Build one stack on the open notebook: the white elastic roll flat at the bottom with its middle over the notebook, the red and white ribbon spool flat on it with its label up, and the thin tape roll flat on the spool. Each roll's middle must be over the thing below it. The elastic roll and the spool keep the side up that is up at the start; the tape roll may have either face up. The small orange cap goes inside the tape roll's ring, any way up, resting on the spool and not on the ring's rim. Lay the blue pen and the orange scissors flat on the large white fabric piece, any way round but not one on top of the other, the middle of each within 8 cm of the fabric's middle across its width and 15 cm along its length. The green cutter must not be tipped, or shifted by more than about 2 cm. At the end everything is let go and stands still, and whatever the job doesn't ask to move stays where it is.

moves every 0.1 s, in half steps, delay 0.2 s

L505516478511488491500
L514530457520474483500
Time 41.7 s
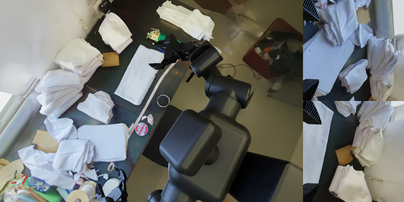C581 R499719346420557518523502597105e602709283 L443722192446559559572497569106e558679131

L518548429530460473500e549482536
L522556417537452468500e544478530
L526566400536448467500
L527566405538448466500
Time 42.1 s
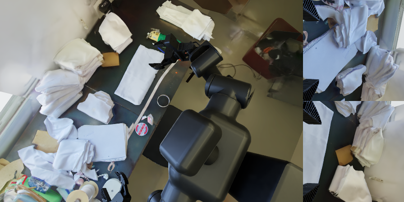C581 R499719346420557518523502597105e602709283 L447730181442557558551470581106e564678136

L527566402538450466500
L527566402538450466500e503482489
L525570406538448463500e497492488
L525572413538450463500
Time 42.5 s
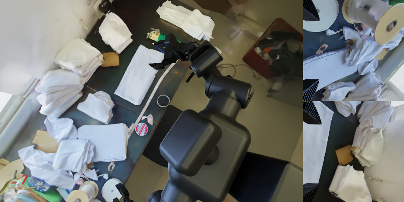C581 R499719346420557518523502597105e602709283 L453743163435556552509438578106e568675138

L517578436538452466500
L509582453537452468500e480520491
L502578480533460473500e478514487
L507578491527466475500
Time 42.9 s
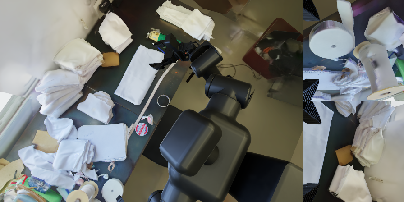C581 R499719346420557518523502597105e602709283 L455757149432558544468422553106e566677138

L499558503522474482500
L495544503516480488500e482504485
L496522500508490493500e488492479
L507512503
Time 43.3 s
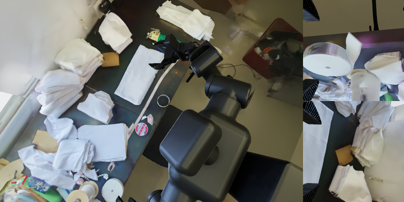C581 R499719346420557518523502597105e602709283 L455769148431560540448420531106e563681137

L504502502
hold
hold
hold
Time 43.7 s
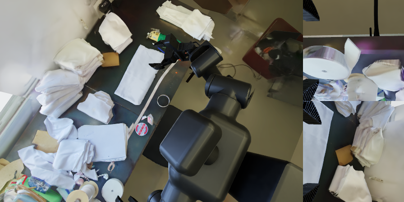C581 R499719346420557518523502597105e602709283 L456771148432562540447421531106e560682135

hold
L473518516508500514500
L447534532515500526500
L450544530516498527500e445546491
L466542518514498524500e447532485
L493540509506500510500
L498530504
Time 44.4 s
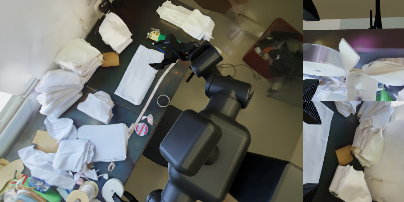C581 R499719346420557518523502597105e602709283 L447777153422543545463410521106e554688135

L506512494e489492481
L518508487e494480475
L530506484
L530508484
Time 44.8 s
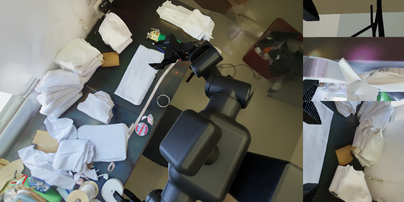C581 R499719346420557518523502597105e602709283 L448780153421541545465409520106e550689133

L521492488504500507487
L512474493509502518487e493490485
L514464492513500525470e489492486
L519460489515500528475
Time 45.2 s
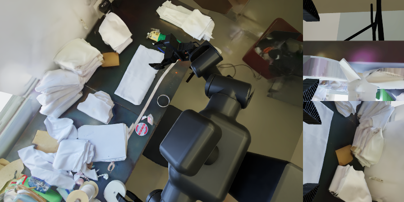C581 R499719346420557518523502597105e602709283 L451777151418534547471406517099e550687131

L522472489513500522474
L514480489509500515484
L506488494505500509491
hold
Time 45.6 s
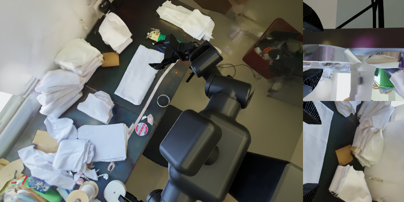C581 R499719346420557518523502597105e602709283 L455770149414516549486401508071e549686130

hold
hold
hold
L498500501500502500460
L498500501500502500460
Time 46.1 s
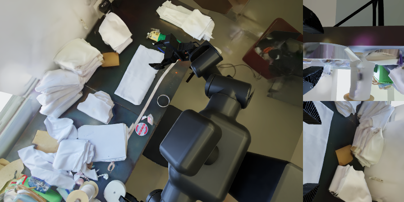C581 R499719346420557518523502597105e602709283 L455769148414514549488401507066e549687130

L498500501500500500460
L500500500500500500462
L502502499500500500471
L502502499500500500472
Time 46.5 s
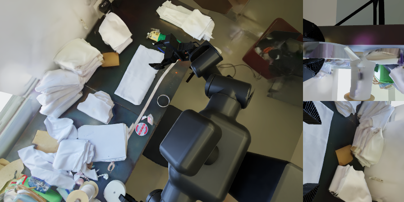C581 R499719346420557518523502597105e602709283 L455769149414513550488401507029e549687130

L500502500499500498473
L500502500499500498473
L501464502
L501428502
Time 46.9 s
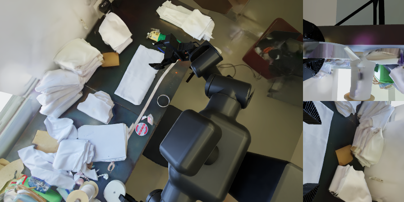C581 R499719346420557518523502597105e602709283 L455769149414514550488401507029e550685129

L496406540501508502490
L489404579499518503490
L482434621501526502490e499466475
L479468636501530502490e472496477
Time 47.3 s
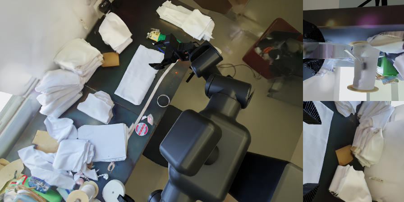C581 R499719346420557518523502597105e602709283 L454755157418516555487401509027e554679127

L481486651501534502490
L477488649501532502490
L475486648501530502490
L477486652503532501490
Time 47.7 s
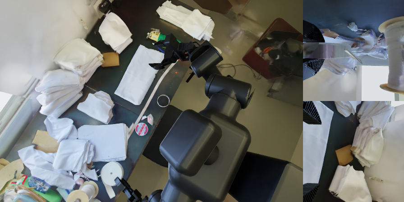C581 R499719346420557518523502597105e602709283 L451752184431517571488402513027e549680125

L477486649503532501490
L475486645501530502490
L479504620497524499490
L482520595492518495490
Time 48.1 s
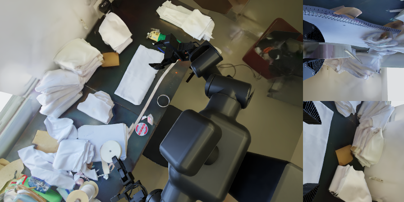C581 R499719346420557518523502597105e602709283 L447752213448519583490402516027e539689126

L488532554486510492490
L490528530484504493490
L490512518484500493520
L490494518486500492520
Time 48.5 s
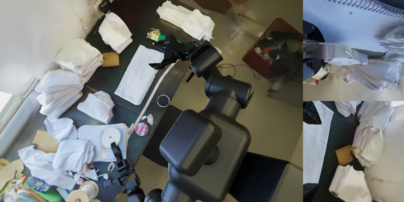C581 R499719346420557518523502597105e602709283 L445759225456530585486405527027e531695129

L494496513479500489530
L491492512478500490520
L491494508478500490518
L493498504478500490511
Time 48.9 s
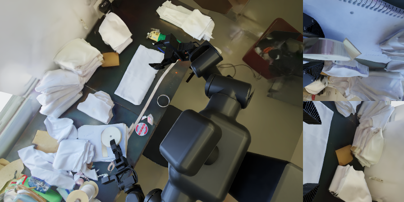C581 R499719346420557518523502597105e602709283 L444761227460547579478412541054e529696130

L498498497481500492509
L504500491484500493505
L509496480486500492507
L512490474485500490506
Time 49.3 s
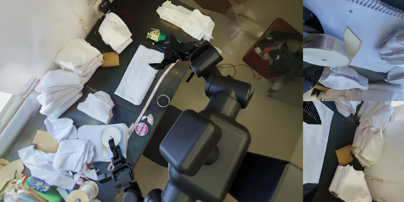C581 R499719346420557518523502597105e602709283 L444762226464561570472421554065e528696130

L506488483491500496500e507494496
L498490497e507502503
L498496501
L498496501
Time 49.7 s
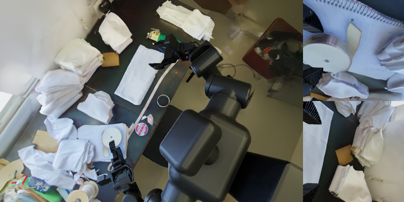C581 R499719346420557518523502597105e602709283 L446761223466567566469426560070e528695128

L498496501
L498496501
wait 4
L504480502498510504500
L508460505495520508500
L515460510491544520500
L524474513486564527500
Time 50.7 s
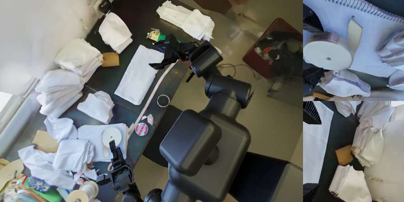C581 R499719346420557518523502597105e602709283 L446757224469567567475426562070e524693126

L528482516484570531507
L535486519484570531507
L549490527483572529509
L555490533484572531506
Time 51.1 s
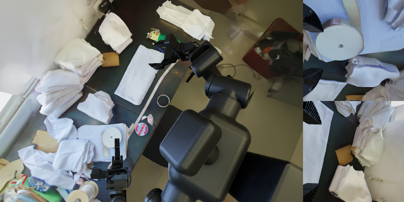C581 R499719346420557518523502597105e602709283 L453753227488570570523433571075e507687120

L558492538485572530506
L561496540485572530500
L560496538485572530506
L561496540485572530505
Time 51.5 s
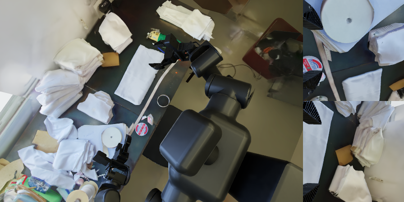C581 R499719346420557518523502597105e602709283 L465753233507578562569451554081e489685124

L557498540485572530506
L559498544487572529500
L550502537487572529506
L547506532487572529505e419496602
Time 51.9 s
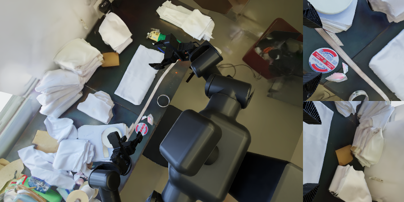C581 R499719346420557518523502597105e602709283 L477753240517587545595474515087e473689139

L536512525485572530506e411468600
L530518515485572530500
L517520506486564527505
L513520499486556523500
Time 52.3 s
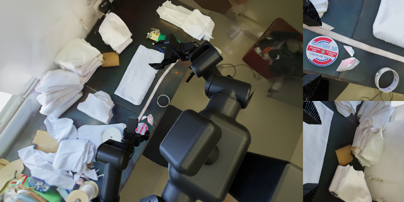C581 R499719346420557518523502597105e602709283 L484756245517595528594493468093e459688159

L504524500490534515505
L502530499495518508500
L501522495497506502500e483476515
L502508496e489482509
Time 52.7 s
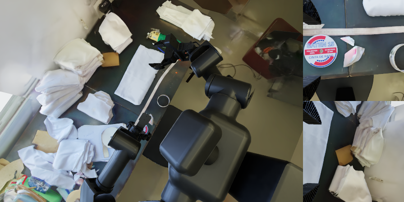C581 R499719346420557518523502597105e602709283 L486761246512598518583500444097e450680171

L496502500
hold
hold
hold
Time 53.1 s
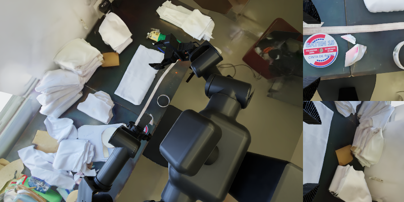C581 R499719346420557518523502597105e602709283 L486762245512598517582500443098e449678172

hold
L500526500
L500550500
L503552493
L506542494
L505528497e496496509
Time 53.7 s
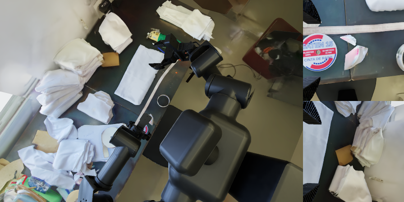C581 R499719346420557518523502597105e602709283 L485767246511598517583500444098e449678172

L503520498e495492510
L498508501
hold
hold
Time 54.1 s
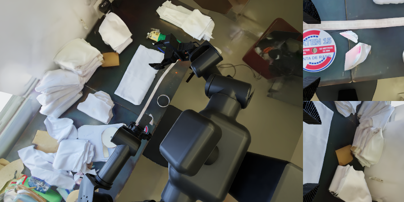C581 R499719346420557518523502597105e602709283 L486773246512598517582500443098e449678173

hold
hold
L500500500500500500460
L500500500500500500460
L500500500500500500460
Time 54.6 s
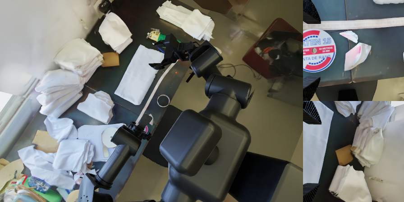C581 R499719346420557518523502597105e602709283 L486773246512598517582500443095e449678174

L500500500500500500460
L502502499500500500460
L502502499500500500460
L499464498
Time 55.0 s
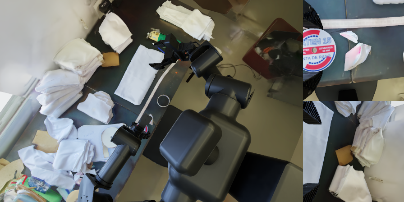C581 R499719346420557518523502597105e602709283 L486773246512598517582500443080e448678174

L496428498
L454402497
L418398488
L377430478
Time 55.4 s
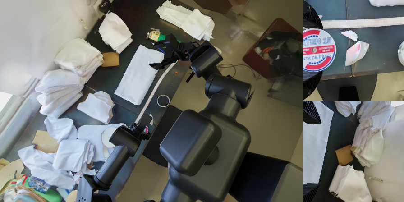C581 R499719346420557518523502597105e602709283 L485762244514598516582498443080e446672170

L361464474
L356494458
L358504457
L382522463
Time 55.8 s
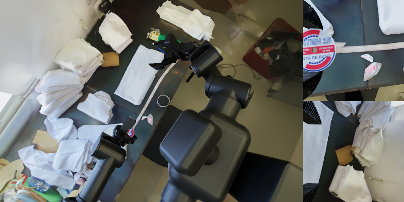C581 R499719346420557518523502597105e602709283 L460752239513598517582499443080e443657160

L404534472
L448540483
L472540489
L497532495
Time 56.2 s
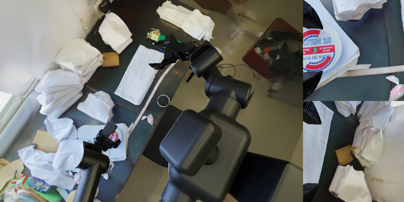C581 R499719346420557518523502597105e602709283 L440758234512598517582500443080e444653154

L499522498
L500510500500502500520
L500504500500502500520e504510495
L500500500500500500518e503508493
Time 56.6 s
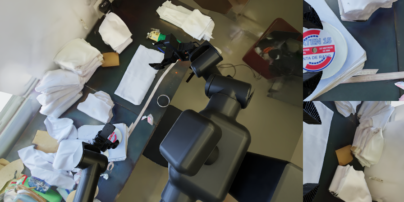C581 R499719346420557518523502597105e602709283 L440763233512598517582500443080e444655154

L499500498500498500510
hold
hold
hold
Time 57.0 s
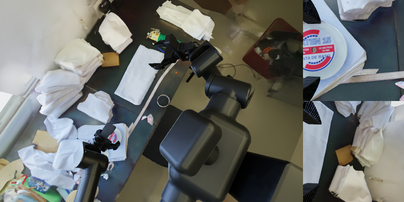C581 R499719346420557518523502597105e603708284 L440763233512598517582499443099e444655154

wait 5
R528522497502490487489 L499466498
R558542491504478472489 L498434497
R593568491506468456474 L491408473
R610582490508462446478 L488400442
R622590490508460444469 L481418406
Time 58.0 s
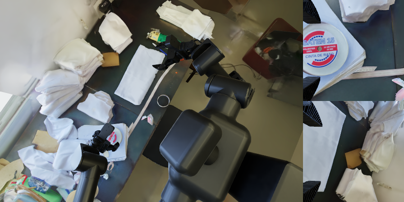C581 R508726344428569508509497600093e612701291 L440752231513598516582499443099e447651147

R623588487506460445478 L483440391e579484383
R619592485506462448473 L485460378e594496388
R613592486506464452482 L483466379
R587586482503468454476 L483470391
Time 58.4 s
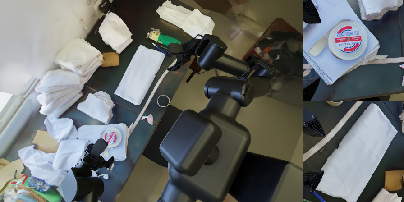C581 R531743342458591498479493598060e626683305 L436738209512598516582500443099e460646128

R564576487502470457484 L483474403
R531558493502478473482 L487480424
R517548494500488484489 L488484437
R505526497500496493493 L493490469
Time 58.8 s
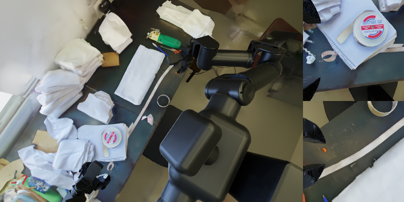C581 R544758340484599494459499591036e627672316 L434734189512598516582499443099e475645115

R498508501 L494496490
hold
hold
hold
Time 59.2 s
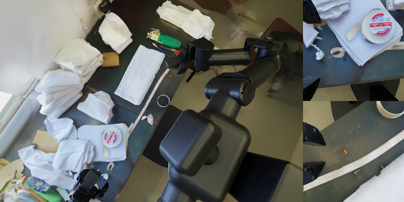C581 R545762340488599494458500591030e625672319 L433732185512598517583500444099e479645112

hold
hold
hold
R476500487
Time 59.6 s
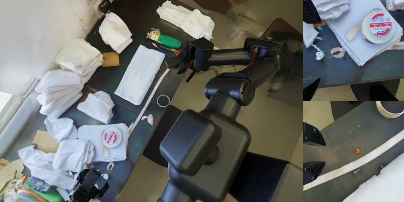C581 R545762340488599494458500591030e624672320 L433732185512598517582500443099e479645112

R449500473
R418498453
R405500447
R427520460
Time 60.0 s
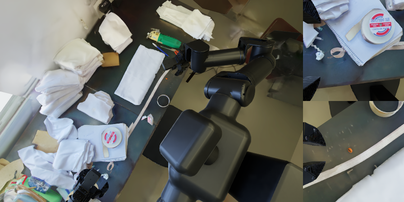C581 R537762336488599495459500591030e618676324 L433732185512598517582500443099e479645112

R453540477
R483544487
R493534492
R499524498
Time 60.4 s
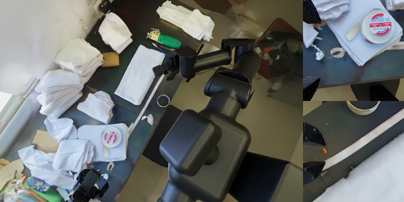C581 R527768330488599494457500591030e608682328 L433732185512598517582500443099e479645112

R501518497
R498508497
R498502497
hold
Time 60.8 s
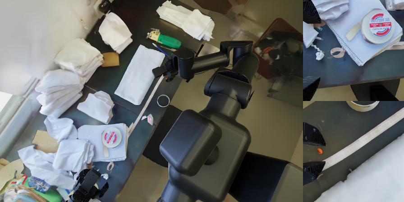C581 R527771330488599494457500590030e607684327 L433732185512598517582500443099e479645112

hold
hold
R499502498500500500470
R499502498500500500470
R500500500500500500479
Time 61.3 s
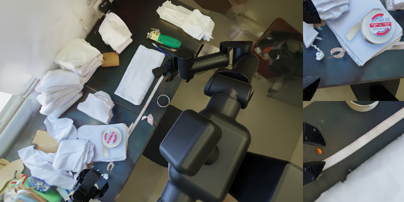C581 R527771330488599494457500590021e607684327 L433732185512598517582500443099e479645112

R500500500500500500490
R500500500500500500490
R500500500500500500490
R500466500497500502490
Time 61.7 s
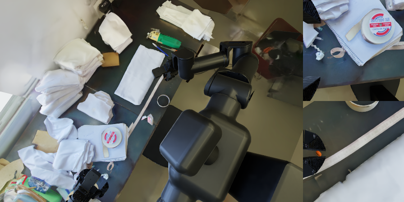C581 R527771330488599494457500590010e607684327 L433732185512598517582500443099e479645112

R499432498494500501490
R481400484480502502490
R466384462464504503490
R431408443462506507490
R410442424465508507490
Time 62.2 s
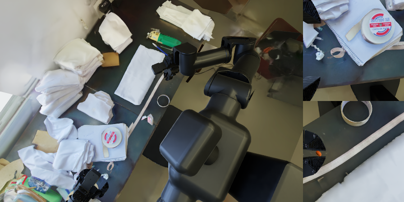C581 R525754324488597478459516590010e604683330 L433732185512598517582500443099e479645112

R402474398464506506490
R400488396466504506490
R401494394471500506490
R403496397478500506490
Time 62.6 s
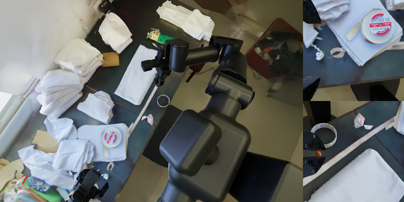C581 R507747305482587454462537585010e590689332 L433732185512598517582500443099e479645112

R399492402498492508490
R392492394510484513490e370492517
R386490384516478516490e355498499
R394492389516478516490
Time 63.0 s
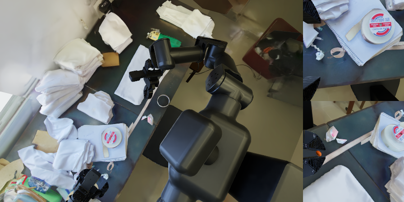C581 R489748286480584449457539581010e571692332 L433732185512598517582500443099e479645112

R403496393515478514490
R410498393516478511490e372494453
R410496393517478513490
R407496395515478514490
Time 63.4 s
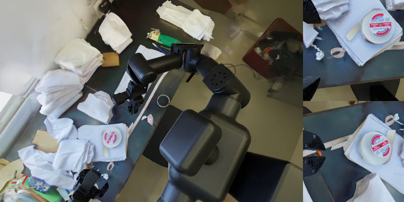C581 R471747267478587456443526578010e548693327 L433732185512598517582500443099e479645112

R411500395514480512490
R414504400513482511490
R431516416513482511490e416452446
R445528435515482510490e433450459
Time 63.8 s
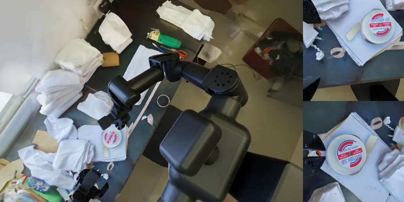C581 R450747243475589462430510571010e524688313 L433732185512598517582500443099e479645112

R468536470514488508490
R485534483509490507490
R498530497505496501490
R499520498e490486503
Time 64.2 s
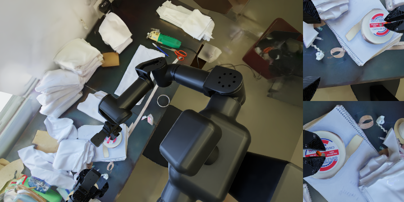C581 R442753234473590467424500564010e513682306 L433732185512598517582500443099e479645112

R500510500500500500520e493486509
R498504508500500500520
R500502507500500500517
R501500502500500500507
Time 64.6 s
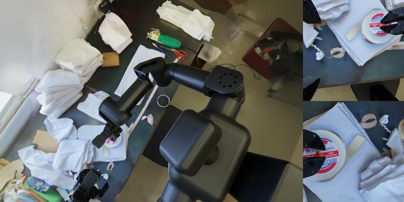C581 R442756234473591468423500564022e512680306 L433732185512598517582500443099e479645112

hold
hold
hold
hold
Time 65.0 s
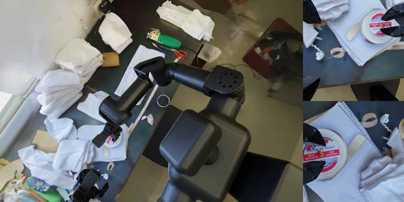C581 R442756234473591467423500564028e513680308 L433732185512598517582500443099e479645112

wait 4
R513474511500498500506
R528446520500498500506
R559448548499498503513
R592466568499498503510
R616492584500498500516e588496604
R617496579499496498511e595480604
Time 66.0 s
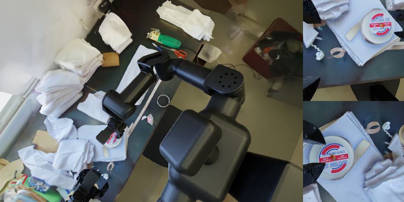C581 R454748244473591468422499563040e521679318 L433732185512598517582500443099e479645112

R614500585502496499517
R614498581501496502512
R622502578500496500517
R623502580500496500512
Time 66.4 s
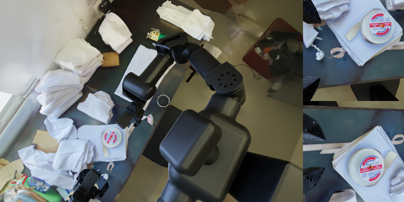C581 R477747260474591467421500561057e542675337 L433732185512598517582500443099e479645112

R623502580499496498517
R625502579499496498512
R621512577499498498517
R621520574501498497512
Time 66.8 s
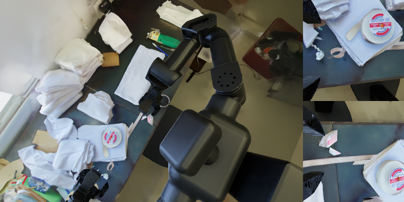C581 R501747277474590466419499559075e571664348 L433732185512598517582500443099e479645112

R599544557500498496517
R574564537498498497512
R543566516498498497511
R525560503500500496507
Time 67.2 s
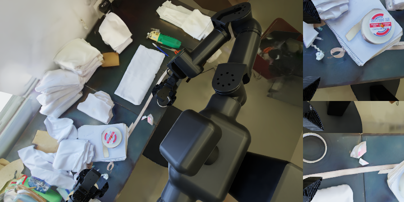C581 R518754289474590466418498557092e593653348 L433732185512598517582500443099e479645112

R507532496
R504512495
hold
hold
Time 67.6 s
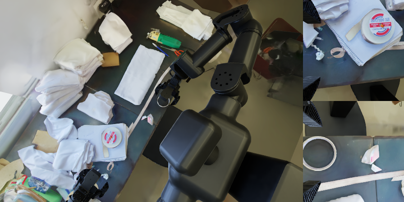C581 R521761290476591466418500557099e594655348 L433732185512598517582500443099e479645112

R495528496
R491558493
R499560494
R502546496
R502530499
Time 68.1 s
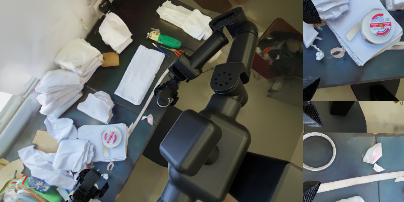C581 R520769290475591466418499557099e592658348 L433732185512598517582500443099e479645112

R502522499
R502512499
R501504497
hold
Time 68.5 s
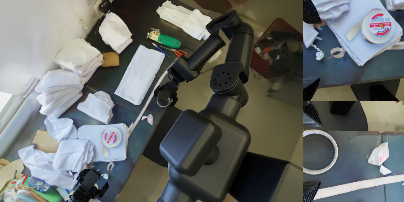C581 R520774290476591466418500557099e590661348 L433732185512598517582500443099e479645112

hold
R499500498500500500460
R499500498500500500460
R499500498500500500460
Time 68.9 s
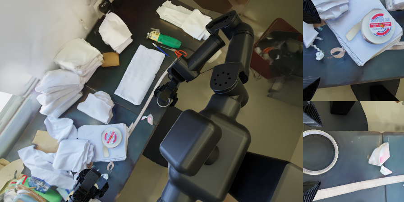C581 R520774290476591466418500557095e590661348 L433732185512598517582500443099e479645112

R500506504500500500460
R500504504500500500460
R503502505502500499460
R503468505
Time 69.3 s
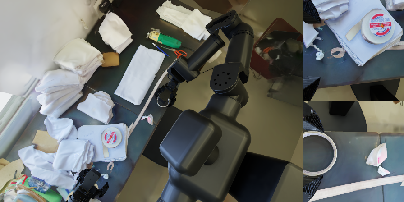C581 R520773289476590464418500557081e590660348 L433732185512598517582500443099e479645112

R503434505
R477394488499502503490
R458378476
R418400453500502504490
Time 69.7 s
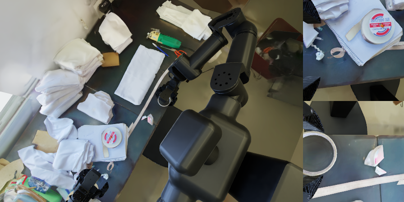C581 R521763289477591465419502558081e589658348 L433732185512598517582500443099e479645112

R393432438
R377460420500500504490
R374482422e351598466
R375492421e359594445
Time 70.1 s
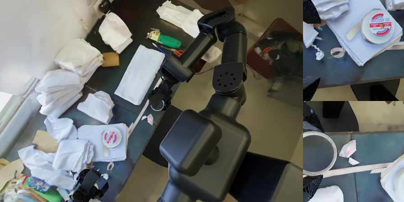C581 R503749277476591466420501560081e573664348 L433732185512598517582500443099e479645112

R382494412497502502490
R382494417
R384494416498504501490
R383494418
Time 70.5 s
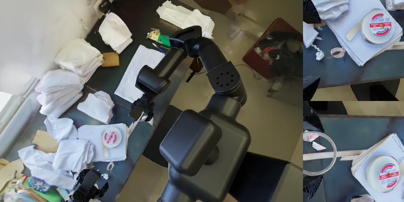C581 R479748261475591467420500560081e545679336 L433732185512598517582500443099e479645112

R385494417e386486424
R388498423500502500490e395468426
R390500429
R406508437500504500490
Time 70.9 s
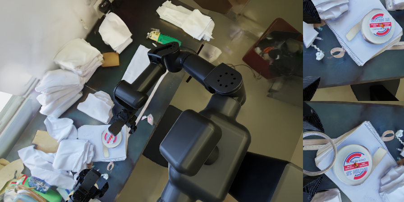C581 R459748246474591467422500562081e525681322 L433732185512598517582500443099e479645112

R420514445
R453528468e465482458
R474534483e481488476
R493526500
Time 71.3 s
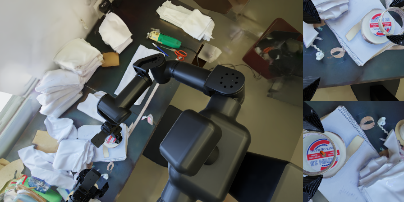C581 R441750234473590467423500564081e511677308 L433732185512598517582500443099e479645112

R499508498
R501496497
hold
hold
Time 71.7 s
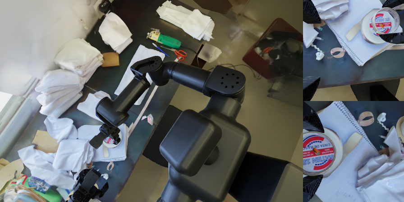C581 R439754233473591467423500564081e509676306 L433732185512598517582500443099e479645112

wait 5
R500512500
R499526498
R503530501
R506524499
R502512496500500500519
R501506497500500500519
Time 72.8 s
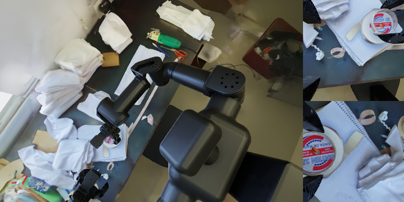C581 R439758233473590467423500564081e510677305 L433732185512598517582500443099e479645112

R501502497500500500518
R501502497502500499509
hold
hold
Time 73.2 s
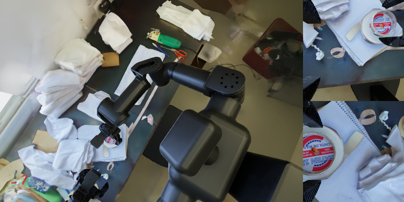C581 R439758233473591467423500564099e510677305 L433732185512598517582500443099e479645112

hold
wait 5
R508470509500506500500
R516440519501510497500
R544440553498518497491
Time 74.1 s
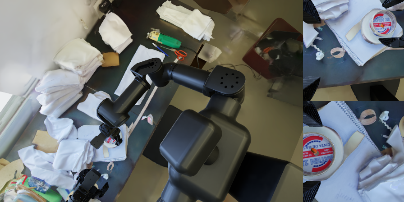C581 R440757233473591469424500565099e511678306 L433732185512598517582500443099e479645112

R571456583500524496491
R591484604500524493487e582538579
R591492597499522494491e588524580
R589502610501526495490
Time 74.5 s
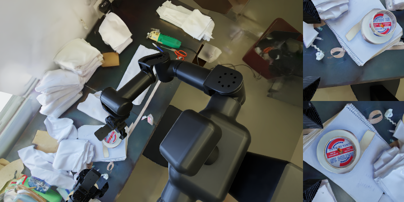C581 R453748247473592473434502575090e521682316 L433732185512598517582500443099e479645112

R592502606500526493493
R593502605500526493489
R592500606500526493492e610466583
R594502607500524493489e616450580
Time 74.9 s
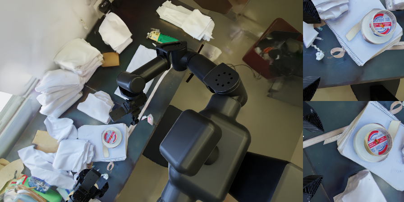C581 R472747269473594479449504586080e541684331 L433732185512598517582500443099e479645112

R595502611503524493492
R598502605503524493489
R598500605502524492492
R596500606502524492489
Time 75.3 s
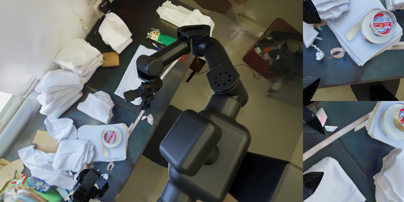C581 R491748290474595484465506593068e564674344 L433732185512598517582500443099e479645112

R594500607503526493493
R596500606503526493490
R599500606503526493492
R599500606502524492489
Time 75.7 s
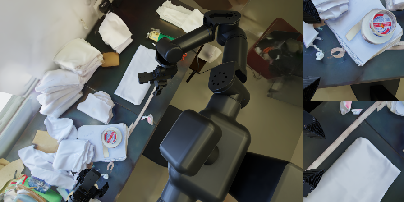C581 R509748311476597489482507598057e587658348 L433732185512598517582500443099e479645112

R602502607504524491492
R601502605504526491489
R603502606503526489492
R603502609504526491489
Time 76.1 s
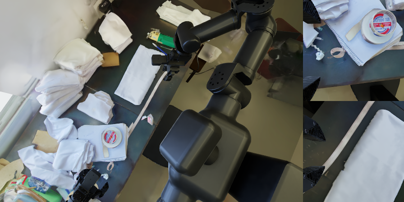C581 R528748332479598494500506600046e602636345 L433732185512598517582500443099e479645112

R600502608504526491492e515420475
R603502606502526492489e505434478
R604502608504524491492
R602512604504524491490
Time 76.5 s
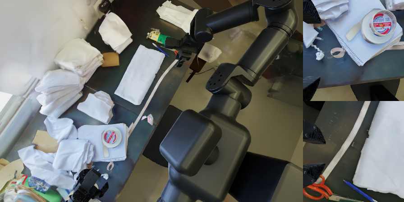C581 R546748353483599499518504598034e608622341 L433732185512598517582500443099e479645112

R596520601502524492493
R574542577502524492490
R552560555502526492492
R523562519498516497492
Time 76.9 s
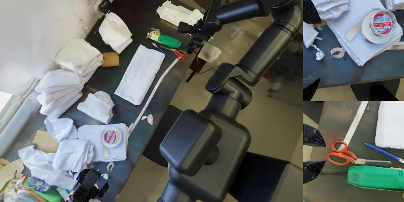C581 R565752373490599504534500594024e608620340 L433732185512598517582500443099e479645112

R511552507501506497495
R503530501
R503512498
hold
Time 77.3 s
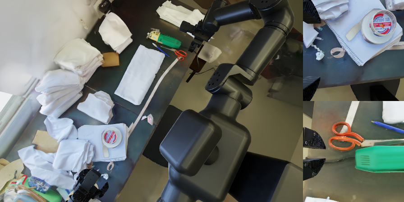C581 R567761375492600504541500591017e607627342 L433732185512598517582500443099e479645112

hold
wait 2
R476508507500504500500
R452516513500506500500
R439526511499506503500
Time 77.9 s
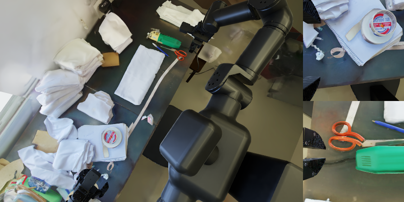C581 R568763376493600504542499591017e606630343 L433732185512598517582500443099e479645112

R446528511
R469526507
R484524505
R497518502
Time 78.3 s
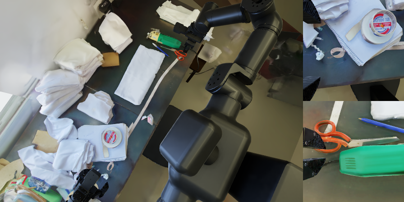C581 R558768377492600504545500590017e603638345 L433732185512598517582500443099e479645112

R497516499
R498514497
R500514496
R500514496
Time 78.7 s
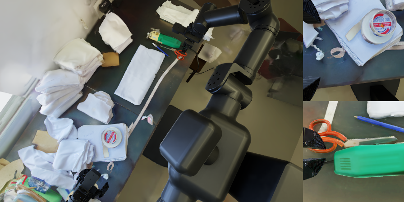C581 R558769379492600504545500589016e603640346 L433732185512598517582500443099e479645112

R500514496
R500514496
R500514496
R500514496
R500514496
R500514496
R500514496
R500514496
R500514496
R500514496
R499514494499500498494
R498516492499500498494
R498518492500500500495
R500516493
R502516492500500500488
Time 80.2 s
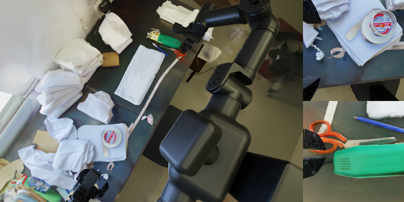C581 R557769378492600504545500589012e603640346 L433732185512598517582500443099e479645112

R504510491499500498488
R507510491499500498493
R508508490
R508508490
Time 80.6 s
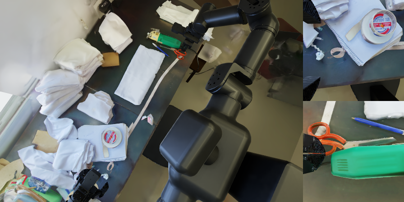C581 R556769378491599504545500589000e603639346 L433732185512598517582500443099e479645112

R508508490
R504476488499494498500
R499444487499490498500
R454430474502476499500
R407434458501464502500
R375462440499462503500
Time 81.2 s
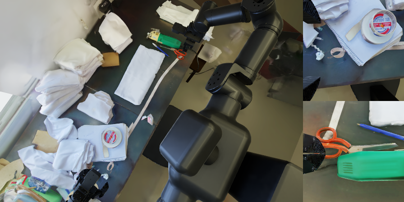C581 R556761375494600504538499593000e603638346 L433732185512598517582500443099e479645112

R370482438499466503500
R363494431499466505500
R364492437500466504500
R365492434499466505500
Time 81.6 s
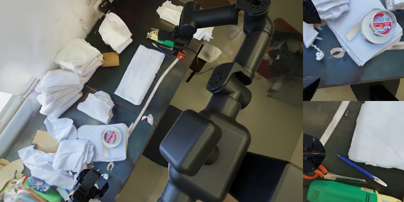C581 R533757363493600502513499599000e596648348 L433732185512598517582500443099e479645112

R363492435499466505500
R373498436499468503500
R376506434499470503500
R404522448498470501500
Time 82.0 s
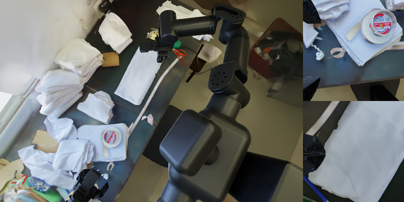C581 R508757351492600500489499599000e580663348 L433732185512598517582500443099e479645112

R431534462498470501500
R467538480500480500500
R487534489500488500500
R497524499
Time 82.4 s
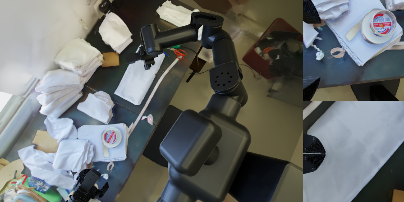C581 R493763343491600497471500596000e567669347 L433732185512598517582500443099e479645112

R499516498
R497508499500500500515e492490502
R498504497500500500515e493490504
R498498504502500499512
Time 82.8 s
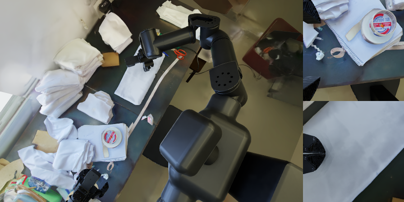C581 R493768342492600497469501595001e565670347 L433732185512598517582500443099e479645112

R498496504500500500505
hold
hold
hold
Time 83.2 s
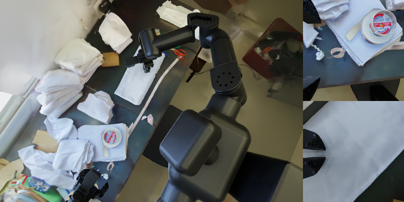C581 R493768343492600497469500595013e565668348 L433732185512598517582500443099e479645112

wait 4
R512470504500506500500
R522442510500512500500
R560440534501522502500
R596456547501528502500
R626478562502532499500
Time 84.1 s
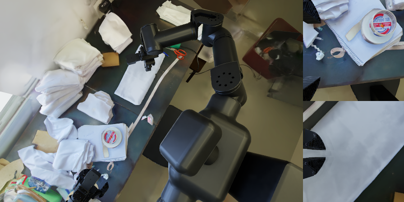C581 R498759344491600497477501597013e572664349 L433732185512598517582500443099e479645112

R624488559502530499500
R631494559501530497500
R630494557501530497500
R633494558501530497500
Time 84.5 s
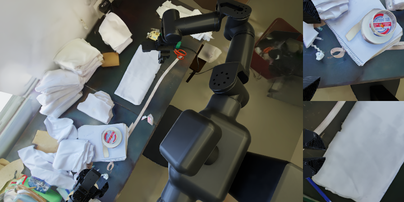C581 R522755356490600499499500600013e592651348 L433732185512598517582500443099e479645112

R635496554501530497500
R632498553501528497500
R630502550498526497500
R610516544498528497500
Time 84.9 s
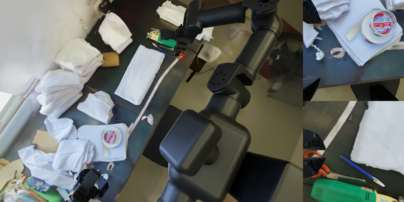C581 R547753368490599502519500598013e605635344 L433732185512598517582500443099e479645112

R594528537501528497500
R555540518501520497500
R531544509501512497500
R503530498
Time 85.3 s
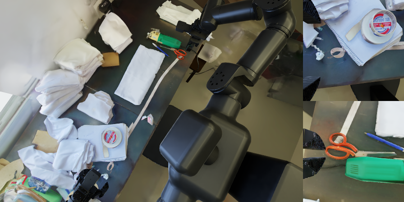C581 R565757376492600504536499593013e609628341 L433732185512598517582500443099e479645112

R505512497
hold
hold
R479518508500504500505
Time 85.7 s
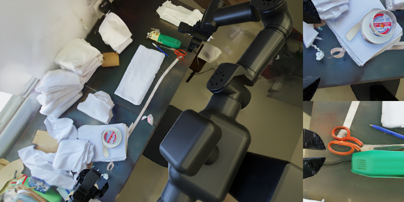C581 R565761375492600504537500593013e608631342 L433732185512598517582500443099e479645112

R458532516500504500505
R448532515498502501500
R455524518
R475512513
R487504505
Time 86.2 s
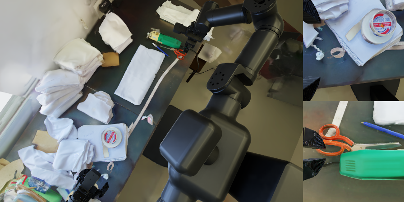C581 R558767378492600503539500592017e605638345 L433732185512598517582500443099e479645112

R498500504
R497500502
hold
hold
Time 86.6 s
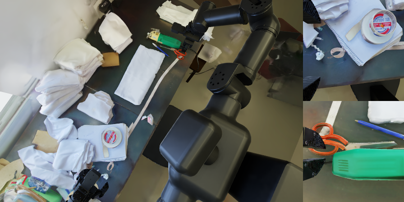C581 R556767379492600503539500592018e603641345 L433732185512598517582500443099e479645112

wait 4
R498506501
R497514502
R498516501
R500516500
R504510502
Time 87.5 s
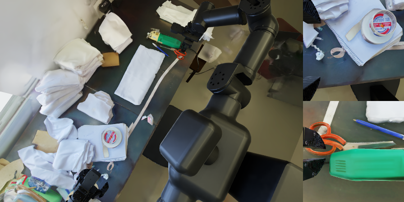C581 R555769379492600503539501592018e603642346 L433732185512598517582500443099e479645112

R507506503
R508502505
R508502505
R508502505
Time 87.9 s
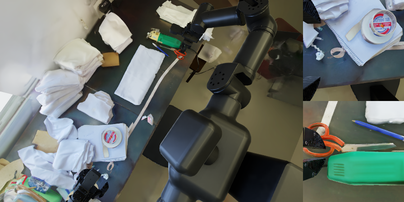C581 R555770378491600502539501592017e602643346 L433732185512598517582500443099e479645112

R508502505
R508502505
R508502505
R508502505
R508502505
R508502505
R508502505
R508502505
R507504503502502499493
R507504503502502499493
R505506501502502499495
R504508500
R503506498500500500488
R502504499500500500488
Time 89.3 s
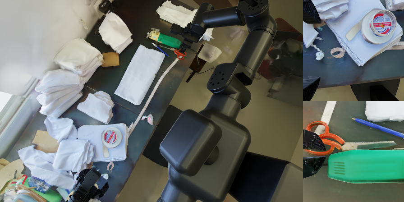C581 R556771379492600504540500592011e602643346 L433732185512598517582500443099e479645112

R502502499499500498491
R502502499499500498491
R502502499500500500491
hold
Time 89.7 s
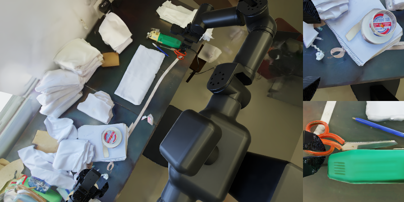C581 R556771379492600503540500592009e602643346 L433732185512598517582500443099e479645112

hold
hold
hold
R495470496500496500491
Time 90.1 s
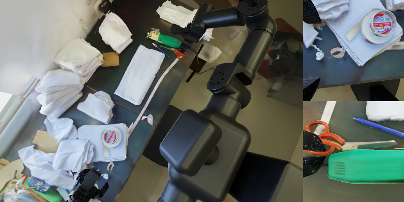C581 R556771379492600503540500592009e602643346 L433732185512598517582500443099e479645112

R491438493500490500491
R446426476501476502491
R405434454501464502491
R375460432498462504491
R368480432499466505491
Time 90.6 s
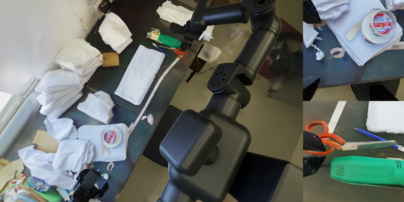C581 R549760374494600503525499597009e602641346 L433732185512598517582500443099e479645112

R368494428498466504491
R369494429499466503491
R368494428498466504491
R369494429498466504491
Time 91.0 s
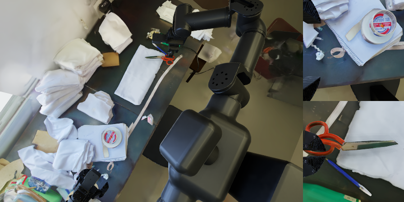C581 R525758361493600501502499600008e591652349 L433732185512598517582500443099e479645112

R373500429498468504492
R382506431499470503492e402556491
R410522444498470501491
R433536454497470502492
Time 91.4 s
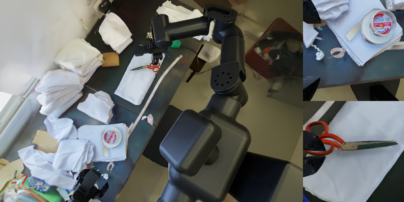C581 R501759349492600500479499598008e575663349 L433732185512598517582500443099e479645112

R468538475499480498492
R488534484499488498492
R496524493
R500518496
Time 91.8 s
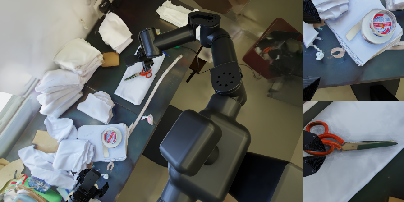C581 R492766344492600498465499594008e565668348 L433732185512598517582500443099e479645112

R499508494498500501514
R500504493497500499506
R499500494e497492502
R497498495
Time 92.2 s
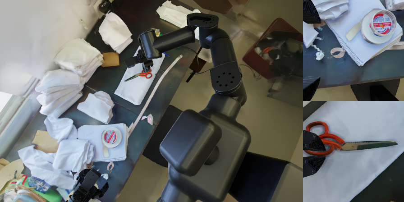C581 R492768344492600497464500593015e564668348 L433732185512598517582500443099e479645112

hold
hold
hold
hold
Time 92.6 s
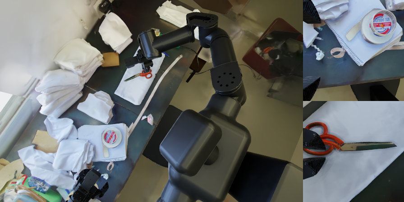C581 R492768343492600497464500593014e564668348 L433732185512598517582500443099e479645112

hold
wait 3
R500484500
R500468500
R502454515501512502500
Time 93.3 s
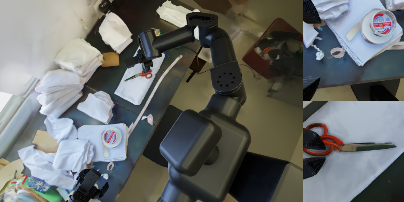C581 R492767342493600496464501593014e564667348 L433732185512598517582500443099e479645112

R505448527502524503500
R524456574502548503500
R538466610500564504500
R553478639502574503500e544482506
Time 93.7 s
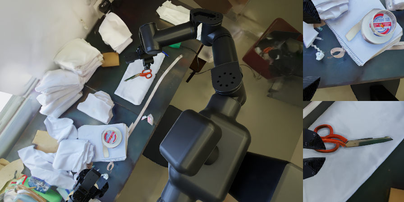C581 R494759346491600498476500597014e567665349 L433732185512598517582500443099e479645112

R552484637500574504500e532482507
R553494639501572502500
R551502635501570502500
R539518596499562503500
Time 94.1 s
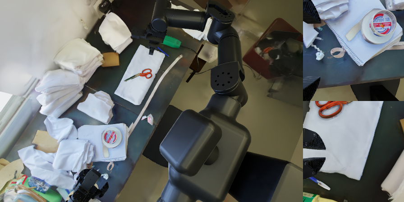C581 R504754376489599505532499595014e574663350 L433732185512598517582500443099e479645112

R524528560500556504500
R512538523499536503500
R508542509498520501500
R501526497497508499500
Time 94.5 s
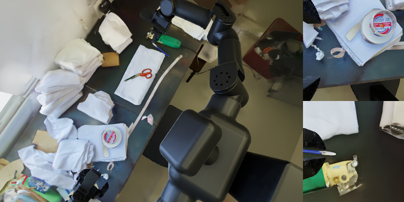C581 R510759391489599510564499577014e574665349 L433732185512598517582500443099e479645112

R501510497
hold
hold
hold
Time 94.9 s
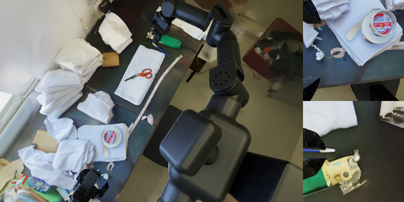C581 R510762391490599509567500574014e574667348 L433732185512598517582500443099e479645112

hold
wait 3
R520510479500500500506
R540522457501500502506
R556532450501498497508
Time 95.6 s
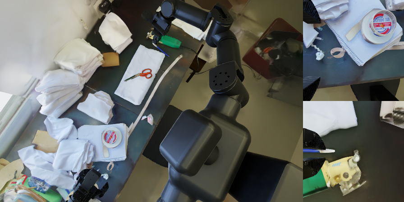C581 R510762389489599509567501574015e576667348 L433732185512598517582500443099e479645112

R555534451501498497505
R531532470
R522534487
R506526494
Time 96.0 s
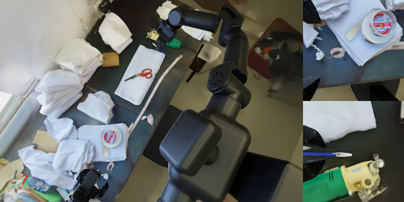C581 R519768381489599510567500574022e586666347 L433732185512598517582500443099e479645112

R503522493
R502512496
R502508496
R502506496
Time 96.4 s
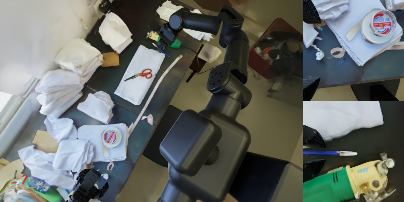C581 R519771380489599510567500575022e587666347 L433732185512598517582500443099e479645112

R502506496
R502506496
R502506496
R502506496
R502506496
R502506496
R502506496
R502506496
R502506496
R502506496
R502506496499500498477
R502506496499500498477
R506506499499500498484
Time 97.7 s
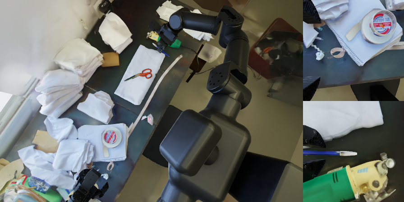C581 R519771380489599509567500575016e586666347 L433732185512598517582500443099e479645112

R510506501501500497492
R509506499501500497492
R509506499501500497492
R505474497
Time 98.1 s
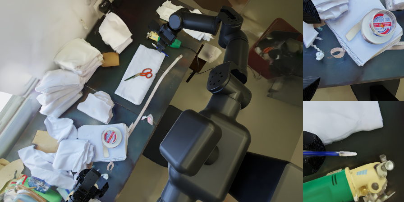C581 R518771380489599509567501575008e586666347 L433732185512598517582500443099e479645112

R503442493
R465426465
R430428442
R407464416
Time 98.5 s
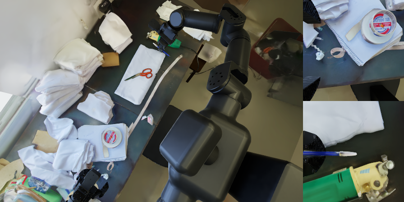C581 R518763377492599510567498574008e586665347 L433732185512598517582500443099e479645112

R404492413
R425524421
R444540442e464556479
R475542473e478542483
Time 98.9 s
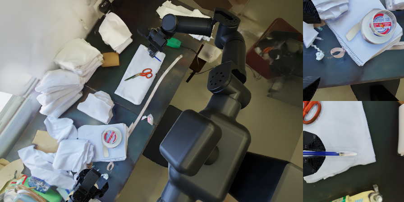C581 R501760361490599510567499574008e582670346 L433732185512598517582500443099e479645112

R489536486
R497524499
R496518498
R498510497498498501519
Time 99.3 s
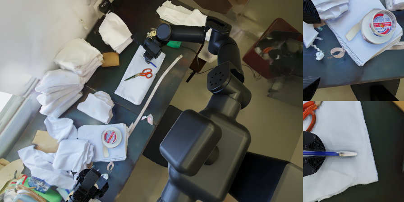C581 R498767358490599510567499575008e578676344 L433732185512598517582500443099e479645112

R499502498498498501519
R499500498500500500517
R500500500500500500507
hold
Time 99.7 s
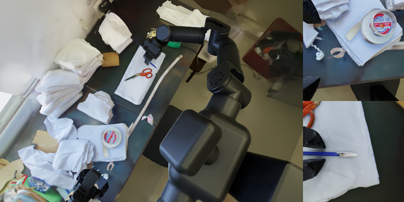C581 R498769358490599510566500575024e577677343 L433732185512598517582500443099e479645112

hold
hold
hold
hold
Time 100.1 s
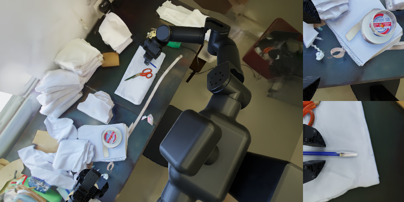C581 R498769358490599509566500575025e578676344 L433732185512598517582500443099e479645112

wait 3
R500466500
R500432500
R510394513501500502537
R526378517501500502537
R550392528504500502540
R561414528505500501538
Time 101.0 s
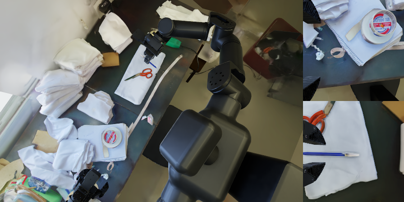C581 R501751358490599507566501575052e583668346 L433732185512598517582500443099e479645112

R563440523503500498540
R550454517502500499531
R527478510500500500518
R510492505502502499507
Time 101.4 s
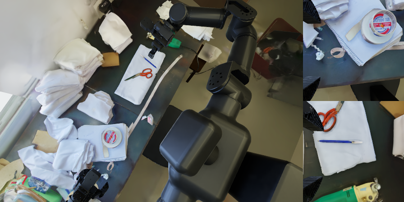C581 R511738362489599509566500575092e592656348 L433732185512598517582500443099e479645112

hold
hold
hold
hold
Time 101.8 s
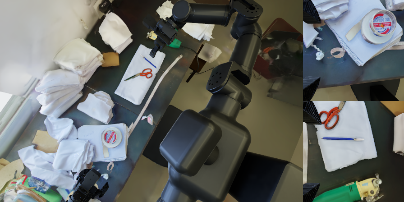C581 R513736362489599509566500575105e594652348 L433732185512598517582500443099e479645112

hold
hold
hold
hold
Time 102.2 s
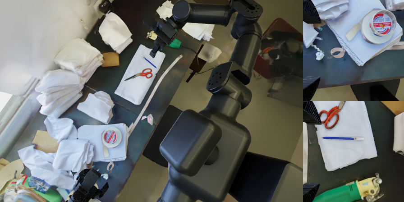C581 R513736362490599510566500575105e594652348 L433732185512598517582500443099e479645112

hold
hold
hold
hold
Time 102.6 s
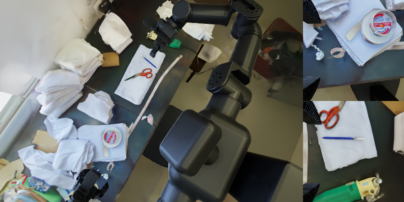C581 R513736362490599510566500575105e594652348 L433732185512598517582500443099e479645112

hold
hold
hold
hold
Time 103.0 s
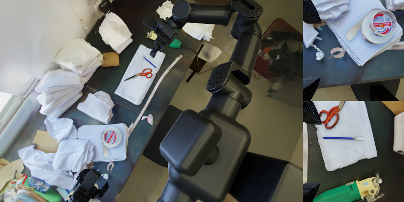C581 R513736362490599510566500575105e594652348 L433732185512598517582500443099e479645112

done
